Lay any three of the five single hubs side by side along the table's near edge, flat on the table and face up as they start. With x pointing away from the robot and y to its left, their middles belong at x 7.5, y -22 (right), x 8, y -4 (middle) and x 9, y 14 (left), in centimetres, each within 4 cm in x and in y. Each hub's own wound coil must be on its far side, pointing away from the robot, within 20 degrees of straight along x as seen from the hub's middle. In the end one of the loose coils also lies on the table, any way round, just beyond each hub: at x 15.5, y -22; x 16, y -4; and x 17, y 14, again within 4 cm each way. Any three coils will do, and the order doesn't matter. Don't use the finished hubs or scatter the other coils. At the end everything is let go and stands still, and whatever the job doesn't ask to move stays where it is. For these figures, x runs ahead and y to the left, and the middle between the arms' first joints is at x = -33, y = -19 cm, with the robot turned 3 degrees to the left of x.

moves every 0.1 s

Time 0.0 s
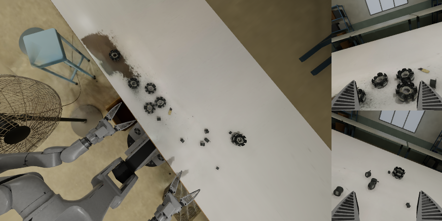C585 R534688168570536562572467438119e396651079 L444691266568537563556528422119e305626210

R502506510496491497460 L508505506502505504485
R504513520492483495460 L516510511503511508485
R511515531488474492460 L521517519504515513493
R517516534485469490464 L523521524504518516500e515506535
R521514535484467490472 L524521526503519517500e522502544
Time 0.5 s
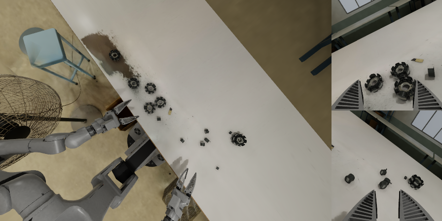C585 R538697178547545576584451477040e425669071 L453698273573548548530540413103e310626223

R521512536484467491494 L523518529501517517500
R522510535482468491500 L523516527500516519500
R523509533481468491500 L523513527500516520500
R524507532481469492500 L523510527499516520500
R524507530481470492500 L522509528499514520500
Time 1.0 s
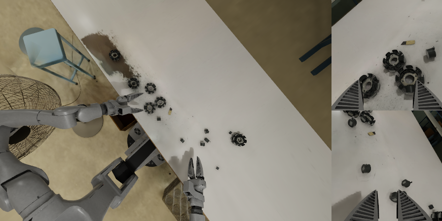C585 R545707194508567574574446541037e479673071 L462709284563574525490539408103e329616248

R526504526482472490500 L519507528499513519500
R530502523483474488500e590446528 L519502531499513518500
R532499519485476487500e574450533 L523493540499514518500e554533543
R542493514487478485500 L529490548499518521500e568536549
R536490518489477487500 L534489549497522524500e583531554
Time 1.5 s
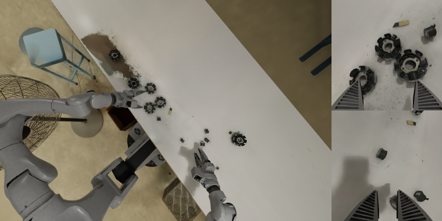C585 R553716202490587549537458583037e515656089 L460719290550586515473531409103e343618259

R529490523491477489500 L539488548497525526500e598521556
R521494524488477491500e537469560 L540489546497530530500e613508556
R518497522484477491500 L539488545498534533500e626488554
R520495520480477488500e537436568 L533490542501538537500e638459549
R521494520476476486500e530429581 L524491542504539540500e649435538
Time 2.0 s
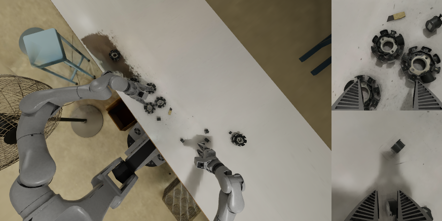C585 R555724207486597519500481598037e529645115 L469727294535594494450514415103e365625270

R529486515478480485500e520433574 L511481553509535538500e637423526
R540475511482484483500e512439564 L498468567514530535500e621417513
R535470512491491486500e506458539 L491463570516522527500e590427504
R517475517500497494500 L490459567516514518500e558442499
R502493506 L503459547511506507500e528463497
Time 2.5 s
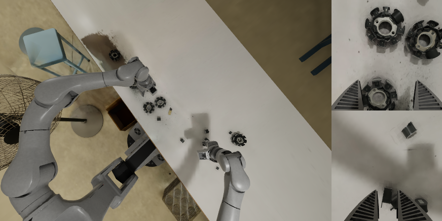C585 R565720210500600498482502598037e533627134 L468724308501600497425499434104e397608276

R500498502 L509477518504502500500
R500498501 L503495503
R500498501 L500499502
hold
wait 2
R504514499 L490515512500492500500
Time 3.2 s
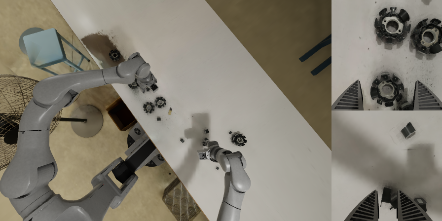C585 R565720210500600499482501598037e533628135 L469721312501600499425501433104e399606275

R507527498 L480531523500484500500
R504532496 L483534515500487500500
R500527497e499502503 L492527504500495500500
R498519498e500496502 L498517498e509499499
R502505504 L499511498e510494498
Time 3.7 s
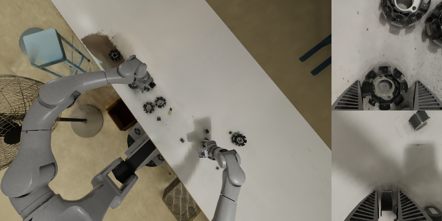C585 R567731209500600498482502598037e532630137 L463734316501600499434500424104e400610275

R501501504501500499463 L505499503500500499464
R500501501500500499463 L504498501500500499464
R501501500500500500479 L501500499500500500481
R502501499500500500480 L500500499500500500481
R501501499500500500480 L500500499500500500480
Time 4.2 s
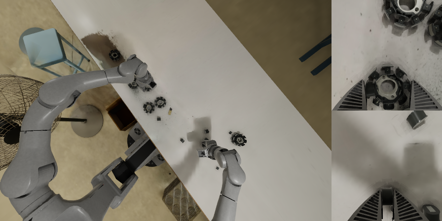C585 R567731210500600499482501598022e532629137 L465733317501600500434501425089e401608275

R499490500 L500489499
R500479499 L500478500
R502483500 L500483501
R503492501e502490499 L500493502
R501498500e502492500
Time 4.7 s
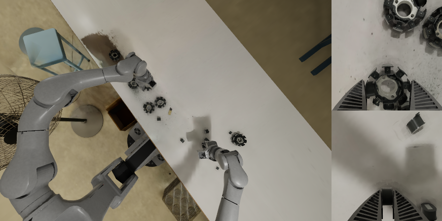C585 R566727209500600498482502598022e533626136 L465728316502600499434501425089e400606275

R503496503
R502497503
hold
hold
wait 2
R487486504 L492493489500502500490
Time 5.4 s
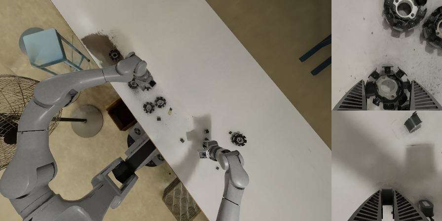C585 R567726210500600499482501598022e533625136 L465728316501600500434501425089e400606275

R474472509 L485485478500504500490
R461464515 L477488466500507500490
R454463519e504467497 L472494459500509500490
R449477521e501471504 L470498455500509499490e459488498
R451488524 L471498456500509499490e461489496
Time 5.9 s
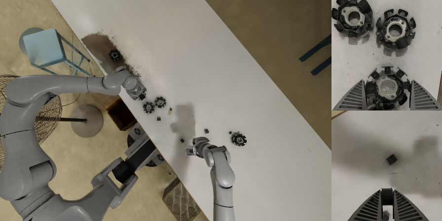C585 R544712218499600498483501598022e535614135 L451726296500600499424499435089e381601276

R448500522 L480499463500507498490
R447506520 L484506471500506499490
R449515520e493492524 L489515484500503500490
R451524519e491495527 L497518495
R465525515500500499490 L499515499
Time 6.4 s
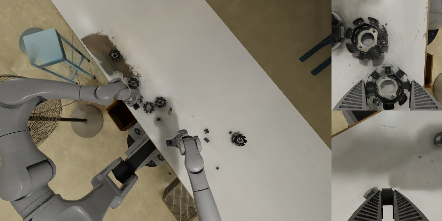C585 R522718226500600499483501598022e532611144 L445729287501600500420501440089e374602275

R474526510 L499511499e507497501
R486527502 L500506499499500500515e506493500
R494524499e497504507 L505497502500501499515
R500500500 L500500500500500500514
R500500500 L500500500
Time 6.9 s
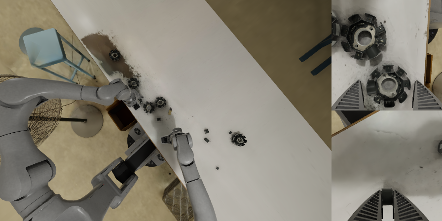C585 R515728228500600498483502599022e530614149 L444732287500600500420500440101e375602275

R501502500
R499506498
R499502499
R500502499
R500502499
R499505500
R499507500
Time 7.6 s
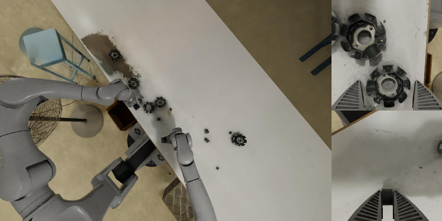C585 R515728228500600499483501599022e530614149 L444732287500600500420500440102e375602275

R499507500
R500507500
R501505500500500500517e498493504
R501502500500500500517e498491504
R501497502500499499515
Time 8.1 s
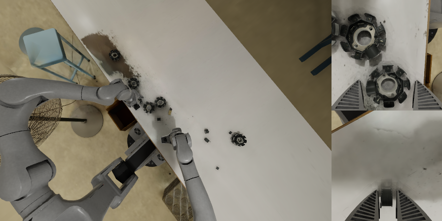C585 R515731228500600498483502599034e530613150 L444732287500600500420500440102e375602275

R500497502
hold
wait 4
R500487500 L500486500500500499500
R500474500 L500471500
R511466489 L511469498500494498500
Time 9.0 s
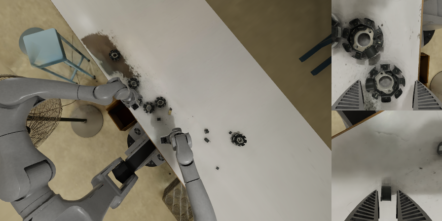C585 R515725227500600498482502598036e530609148 L444726286500600498421499439102e374600274

R521464475 L520475495501488498500
R534465459 L528488487501481499500
R541466451 L534496483501477500500e542496504
R544478447 L532503481500476502500e547504503
R544490448 L533501484501476502500
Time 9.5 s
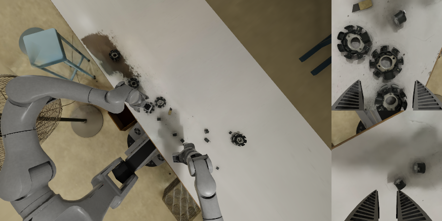C585 R533712205500600498482503598036e535600125 L461719279503600499449501414102e388597275

R542497447 L525505485501480502500
R542497447e496499448 L516509485500484502500
R539497450e494500454 L511502495501491501500
R539495457 L508496505502497500500e512484496
R529496468 L503496505
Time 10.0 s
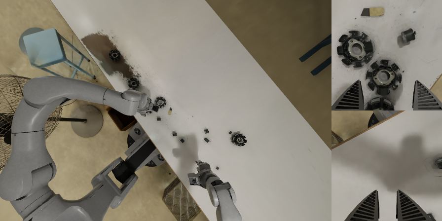C585 R552712180500600498482502598036e534601104 L466722274500600499466499406102e400596274

R520498477 L506495504
R511499489 L504498502
R505499496 L502499501e501493498
R502499499 Le501493498
L503497502
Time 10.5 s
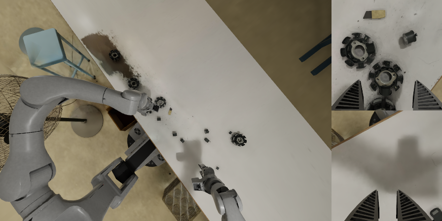C585 R555711176500600498482502598036e533602099 L467721274501600500466500406102e401594273

hold
hold
hold
hold
hold
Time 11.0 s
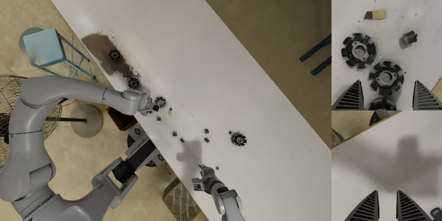C585 R555711176500600498482502598036e533602099 L467721274501600500466500406102e401594273

hold
hold
L501515501
L502529501500498500500
L500531500
L499526497e509505499
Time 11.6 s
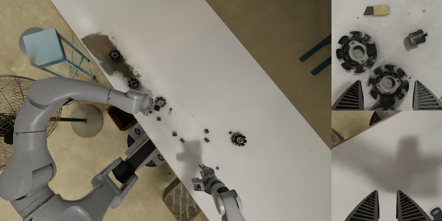C585 R555711176500600498482502598036e533602099 L467730275501600500468500405102e403598274

L499517498e508497497
L504506501
L504501501500500499466
L500501500500500500466
L499500499500500500481
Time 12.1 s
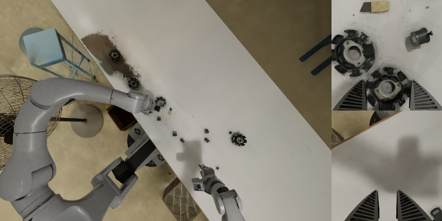C585 R555711176500600498482502598036e533602099 L468733275501600500468500405088e405598273

L499501499500500500481
L498501499500500500481
L499489499
L499478499
L500482501e500482497
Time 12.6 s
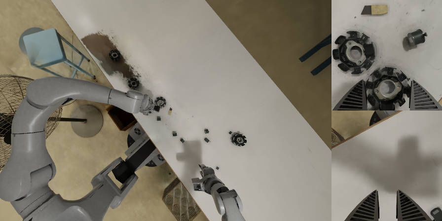C585 R555711176500600498482502598036e533602099 L467729274501600500468500405088e404596273

L500493501e502488497
L504496502
L503497501
hold
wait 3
L500493500
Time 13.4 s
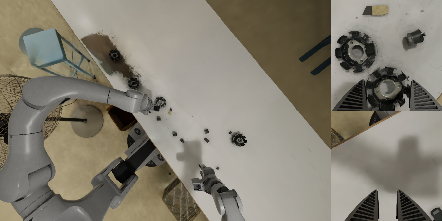C585 R555711176500600498482502598036e533602099 L468728275502600500468501405088e405592272

L500487500
L504478491500509500490
L508472482500518500490e508467488
L517480471501528500490e516468485
L526487467501535498490
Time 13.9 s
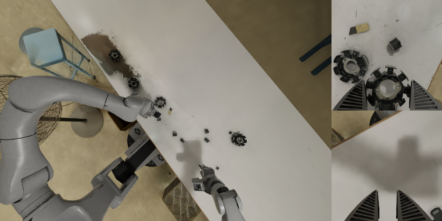C585 R555711176500600498482502598036e533602099 L472719267501600500442500418088e408583268

L523497460500538499490
L520499460500537500490
L521498460500537500490
L520499460500537500490
L519500460500537500490
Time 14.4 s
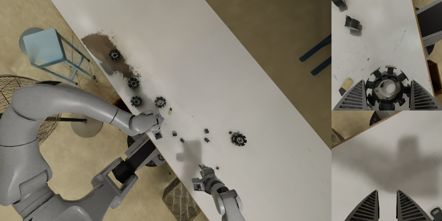C585 R555711176500600498482502598036e533602099 L483719248502600499405501470088e419578261

L518500460500537500490e521502488
L518500460501537501490e521505489
L518502459500537501490
L517504459500537501490
L518502460500536500490
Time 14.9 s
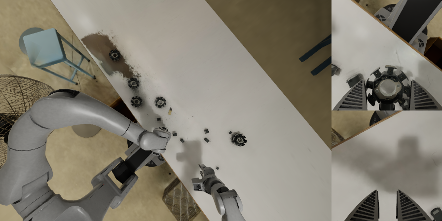C585 R555711176500600498482502598036e533602099 L494718229501600499406501534088e430579254

L517508462500534501490
L515515465500532501490
L510523473500524501490
L507527480500517501490
L503525490500508501490
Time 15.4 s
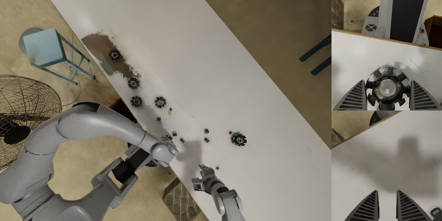C585 R555711176500600498482502598036e533602099 L501725216500600499428501569088e441585246

L499521496
L498515500
L499511501
L500508502
L500506502
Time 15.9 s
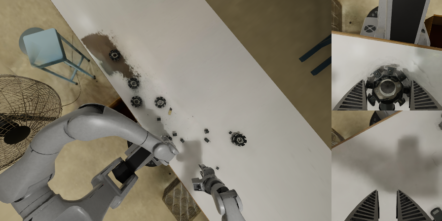C585 R555711176500600498482502598036e533602099 L501731215500600498429501571088e443589245

L500504501500500499516
L500502501500500499516
L499501502500500500514
L500501503
L500502502
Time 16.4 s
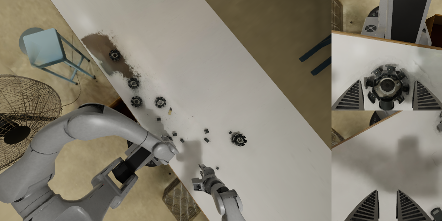C585 R555711176500600498482502598036e533602099 L501732215500600498429502571101e443589246

L499502501
hold
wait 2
L500490501
L500481501
L501472498
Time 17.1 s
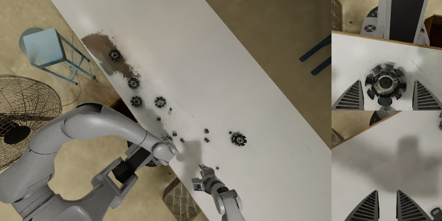C585 R555711176500600498482502598036e533602099 L500729216500600498429501571101e442588246

L501469498
L496478514500508500460
L490489529500515500460
L484496547500522500461
L482497556500527499487
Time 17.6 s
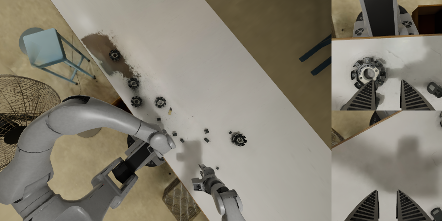C585 R555711176500600498482502598036e533602099 L496722229500600499450500587047e435583251

L479497560499529500495
L478497559499529501500e476511526
L480498549499524501500e478514523
L480502537498518501500
L488501518499509501500
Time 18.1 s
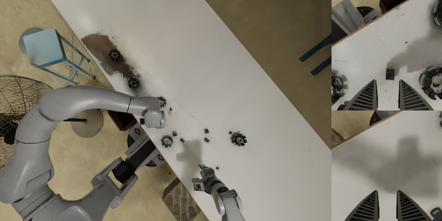C585 R555711176500600498482502598036e533602099 L488721254500600500491500600043e426586261

L494501504
L499500498
L500500498
L500500497
L500500498
L500499498
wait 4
L498513500500504500500
L495527500500509500500
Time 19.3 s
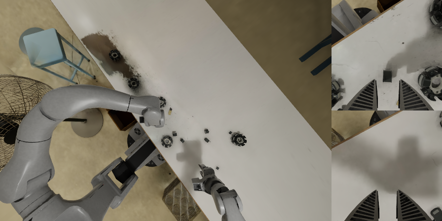C585 R555711176500600498482502598036e533602099 L488724255500600500495500600043e425588262

L493530498499506501500
L495526496
L499517500
L502510500
L502505501500500499460e503497497
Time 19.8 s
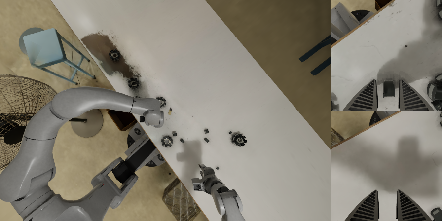C585 R555711176500600498482502598036e533602099 L485733254498600498499502600034e426594263

L502502501501500499460e502495497
L504498503501500499476
L503499501500500499479
L502500501500500499479
L502500502501500500479
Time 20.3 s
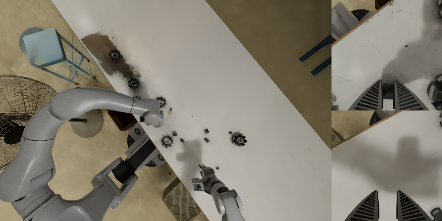C585 R555711176500600498482502598036e533602099 L486733254499600499499501600022e427593262

L502489501
L501478501
L499483501
L499493501
hold
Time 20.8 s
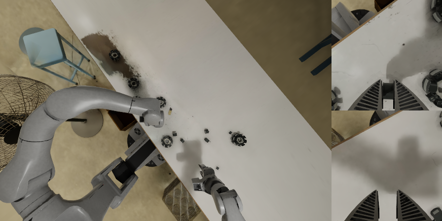C585 R555711176500600498482502598036e533602099 L486728254499600499499501600022e426590262

hold
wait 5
L493488515500502500490
L486477530500504500490
L478483548500506499490
L472494557500508500490
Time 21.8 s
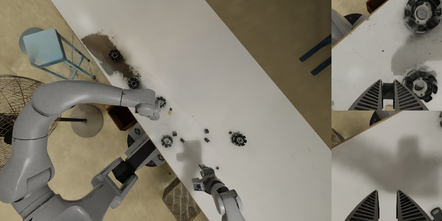C585 R555711176500600498482502598036e533602099 L481721268500600500507500600022e418587266

L465502559499507501490e471496512
L465503557499507501490e476490506
L477496556500508498490
L481495552500508498490
L486507538499505499490
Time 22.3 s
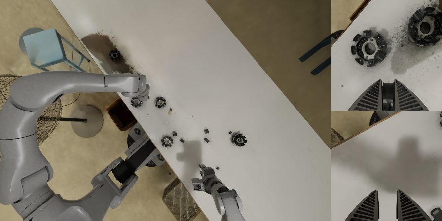C585 R555711176500600498482502598036e533602099 L465723295498600499520501598022e407586270

L493517528500503499490
L497520514
L498519503
L500514500
L501511500
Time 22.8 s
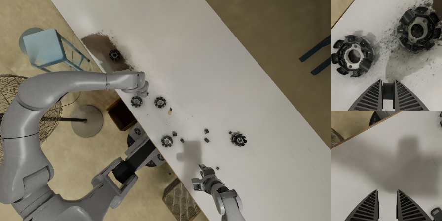C585 R555711176500600498482502598036e533602099 L463730301498600500522501598022e408590271

L502508500
L501506500
L501503500500501499516
L502501500500501499516
L501501500500500500515
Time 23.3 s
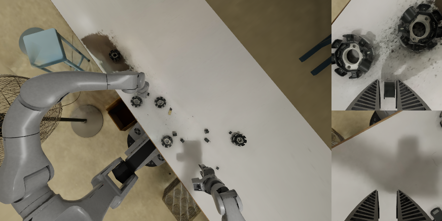C585 R555711176500600498482502598036e533602099 L463732300499600499522501597034e408591271

hold
hold
hold
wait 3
L500489500
L500478500
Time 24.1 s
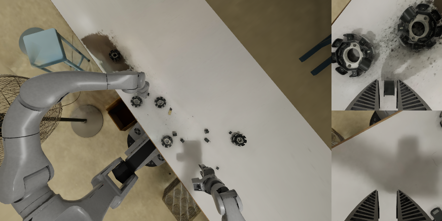C585 R555711176500600498482502598036e533602099 L464729300499600499522501597035e408590270

L500468501
L499465502
L513481494500501500540
L527498485500501500540
L542504471500501500540
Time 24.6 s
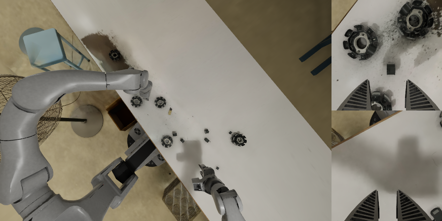C585 R555711176500600498482502598036e533602099 L472720296500600499523501597076e411585268

L549504465500500501534
L544503468500501501523
L534504474500501501509
L517503486
L504502495
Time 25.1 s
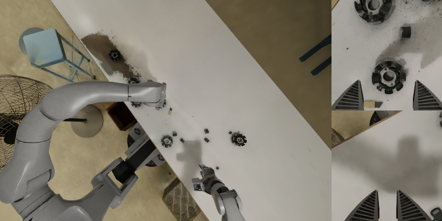C585 R555711176500600498482502598036e533602099 L490721284500600499524501597103e426589262

L498501500
L498500500
hold
L498500500
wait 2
L500515501
L500530503
L501532502
L501526501
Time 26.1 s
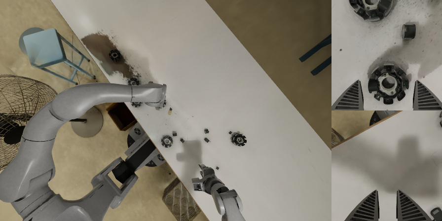C585 R555711176500600498482502598036e533602099 L489730285499600499523502597103e428594262

L501516500
L501510500
L502504501501500500465
L502502501501500500465e504499497
L502501500500500500481
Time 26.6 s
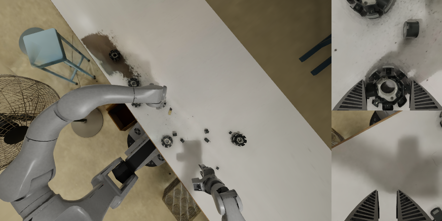C585 R555711176500600498482502598036e533602099 L489733285499600499523501597088e429596261

L501500501500500500481
L501500501500500499481
L501489500
L501478500
L501482501
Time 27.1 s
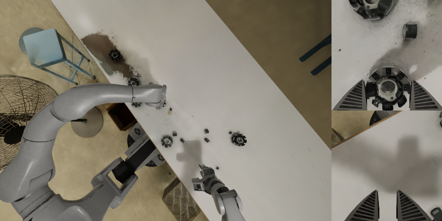C585 R555711176500600498482502598036e533602099 L489729285499600499523501597088e428593261

L502492502
L501498500
hold
L501499501
L501499501
hold
L499492496500492500490
L497484492500483500490
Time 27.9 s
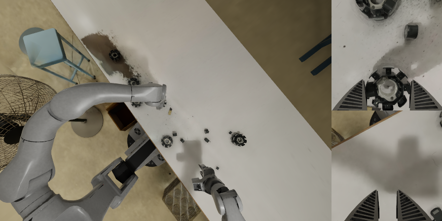C585 R555711176500600498482502598036e533602099 L490726283500600499515501599088e427592262

L492490488500473501490
L487499487500467502490
L484505484499463502490e495499503
L484503482500459502490e492490502
L490497484501454501490e485485505
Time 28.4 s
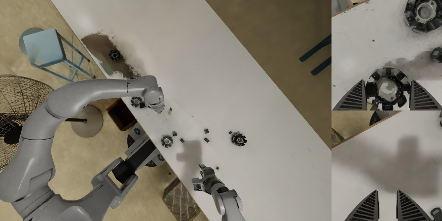C585 R555711176500600498482502598036e533602099 L486726277500600497477502597088e424593264

L489495483501449501490e477484508
L483496483501445502490e471486511
L479496482501445503490e469488512
L479497483500450503490e472490510
L484499483500456502490
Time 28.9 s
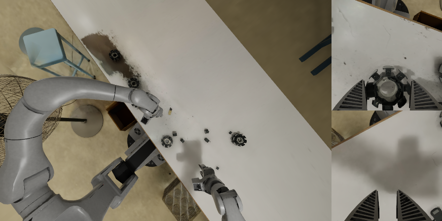C585 R555711176500600498482502598036e533602099 L481725267500600498413501550088e413587268

L490499486501462501490
L493499486501464500490
L492500485501464500490
L493499485501465500490
L492500485501465500490
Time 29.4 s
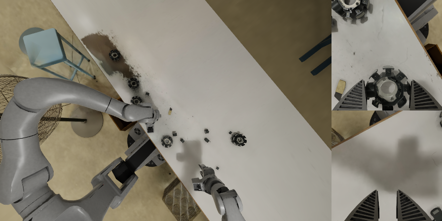C585 R555711176500600498482502598036e533602099 L477724258501600498401501487088e409586269

L491501485501464500490
L489503486500467501490
L489504488500469501490e498522507
L490510491501477501490e500525507
L487518493500484502490
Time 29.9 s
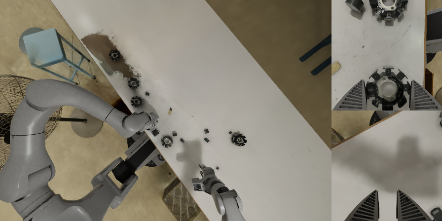C585 R555711176500600498482502598036e533602099 L474724251503600499419502441088e409593271

L491520495500492502490
L495519499
L498514500
L499511501
L499508501e505496498
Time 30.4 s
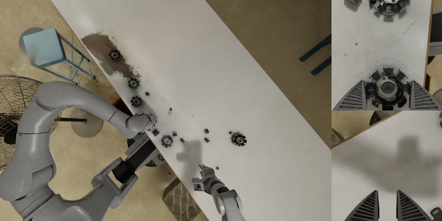C585 R555711176500600498482502598036e533602099 L472731250501600499422501437088e410598272

L500506501e505494497
L504500502500501499516
L503499502500500499516
L501500502500500500514
hold
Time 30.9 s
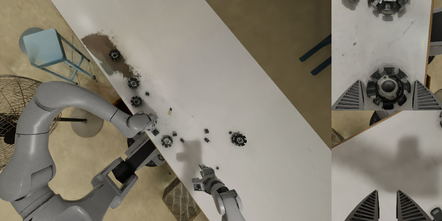C585 R555711176500600498482502598036e533602100 L472732250501600499422500437101e411596271

hold
hold
hold
R491503513500509500508 L492486512
R483506526500517500508 L483472524
R473511539500526500505 L476463539
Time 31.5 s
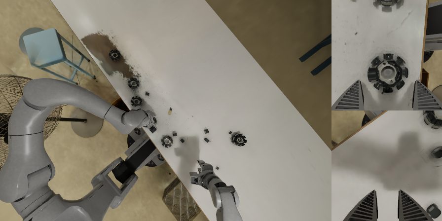C585 R551712184500600499500501600043e534601105 L466726256500600499422499438101e404591272

R467515546499531500500 L472461547
R464517549498533500500 L471461551
R463518548498533500500 L471462551
R465519544498531500500 L471475550
R469519540498529500500 L472488551
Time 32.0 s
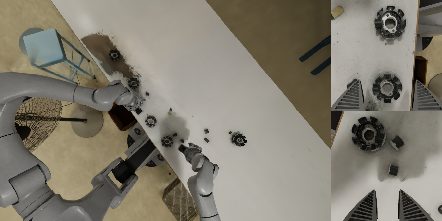C585 R535717209499600500555500583043e535604129 L449713281500600499422500438101e380583271

R477516528498521500500 L469495550
R483513517498514499500 L468497550
R491508507498507500500 L470497547
R496505501 L472498544
R498503498 L479499532
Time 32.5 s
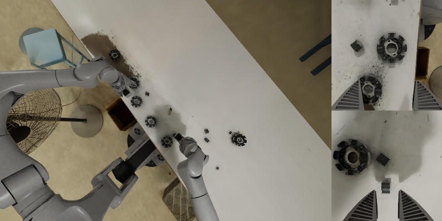C585 R530720216499600499569501572043e533609141 L434712304501600499422500438101e367586270

R498502498e501506498 L485500522
R498502498 L492500510e500495498
R498503497 L497500503e502494499
R499502498 L504495502
L503497501
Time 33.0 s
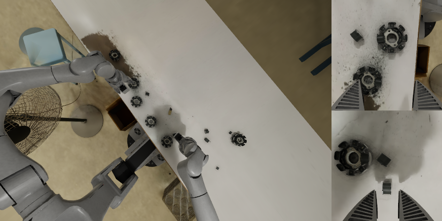C585 R529720216498600498569502572043e533610141 L431712308501600499422500437101e366586270

L502499500
hold
hold
hold
hold
R498513501501503500500
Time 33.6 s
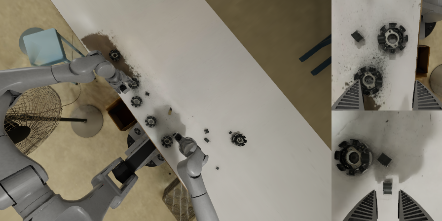C585 R529721216499600498569502572043e533611141 L431712308501600499422500437101e366586270

R496527502500505500500
R496530499499504500500
R497525500
R498515500
R499510500
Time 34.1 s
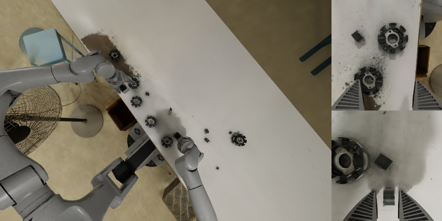C585 R528731216499600498573502569043e533618143 L431712308501600499422501437101e366586270

R500504502501500500460
R500502502501499500460
R500500502500499500477
R500500502500500500479
R501500501500500500479
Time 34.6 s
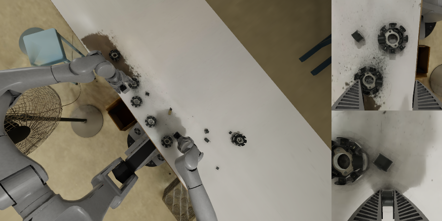C585 R528732216499600498572502569022e532619143 L431712308501600499422501437101e366586270

R501500501500500500479
R501489501
R500478500
R500482501
R501492501
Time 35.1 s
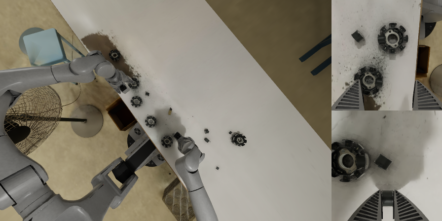C585 R528728216499600498572502569022e533616143 L431712308501600499422501437101e366586270

R500498500
R500498500
R500498500
R500498500
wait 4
R500494500
R500489500
R491479512501498500490
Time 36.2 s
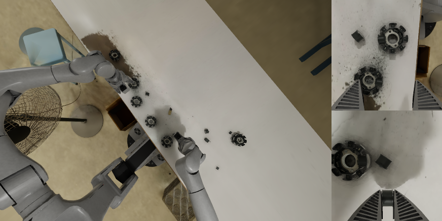C585 R527724217499600498572502569022e532614144 L431712308501600499422501437101e366586270

R481473523501495500490
R470482537500492499490
R465494546500491499490
R460501549500490500490
R458503548500489500490
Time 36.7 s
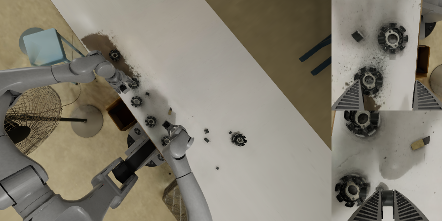C585 R512717236499600499563502578022e524612160 L431712308501600499422501437101e366586270

R458503549500489500490
R457503549500489500490e461515543
R459508546500489500490e458519538
R460514541500490500490
R470522530500493500490
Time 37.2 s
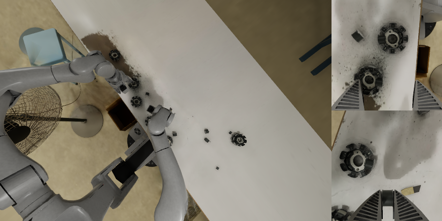C585 R496719257499600499550501586022e507618178 L431712308501600499422501437101e366586270

R477528521500495500490
R488527509499497500490
R493522502
R498516499
R499512499
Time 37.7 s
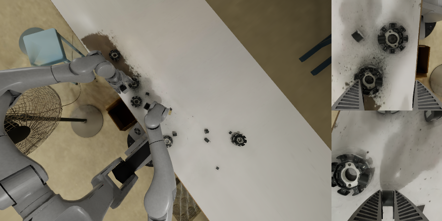C585 R490729262499600498547502588022e497626182 L431712308501600499422501437101e366586270

R501509501
R501508501
R501505500500499500516
R501503500500499500516
R501502500501500499515
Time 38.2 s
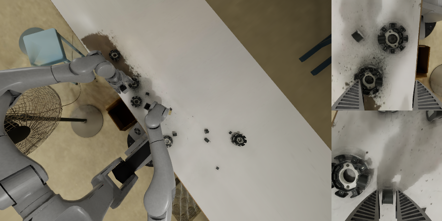C585 R490731262499600498546502589033e497627182 L431712308501600499422501437101e366586270

R501502500
R501502500
hold
hold
hold
hold
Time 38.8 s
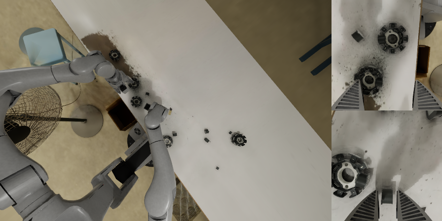C585 R490731262500600499546501589036e498626182 L431712308501600499422501437101e366586270

R500489500
R500477500
R499460500
R499449499
R497451496
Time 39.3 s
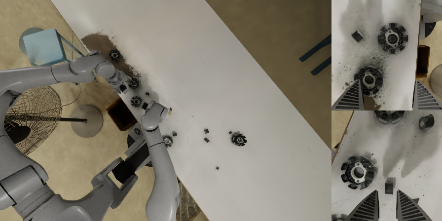C585 R489716261499600499546501589036e500618182 L431712308501600499422501437101e366586270

R494458494
R494472493
R495482494
R497491496
R500495499e499491500
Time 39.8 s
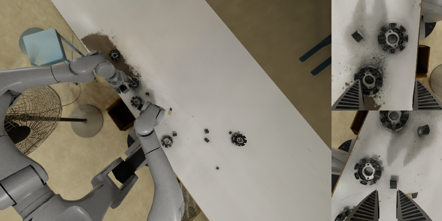C585 R486707258499600499547502588036e503610181 L431712308501600499422501437101e366586270

R500498500e498493501
R501497503
R500498502
hold
hold
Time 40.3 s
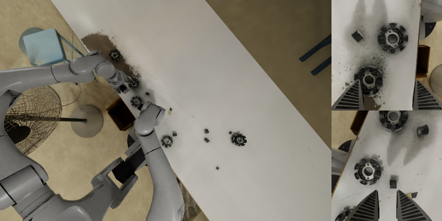C585 R486706259499600499547501588036e503609181 L431712308501600499422501437102e366586270

hold
hold
hold
hold
hold
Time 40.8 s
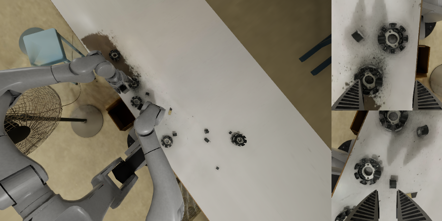C585 R486706259500600499547501588036e503608181 L431712308501600499422501437102e366586270

hold
hold
hold
hold
hold
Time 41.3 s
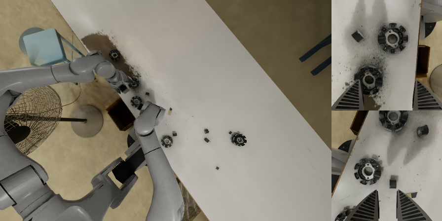C585 R486706259500600499547501588036e503608181 L431712308501600499422501437102e366586270

done
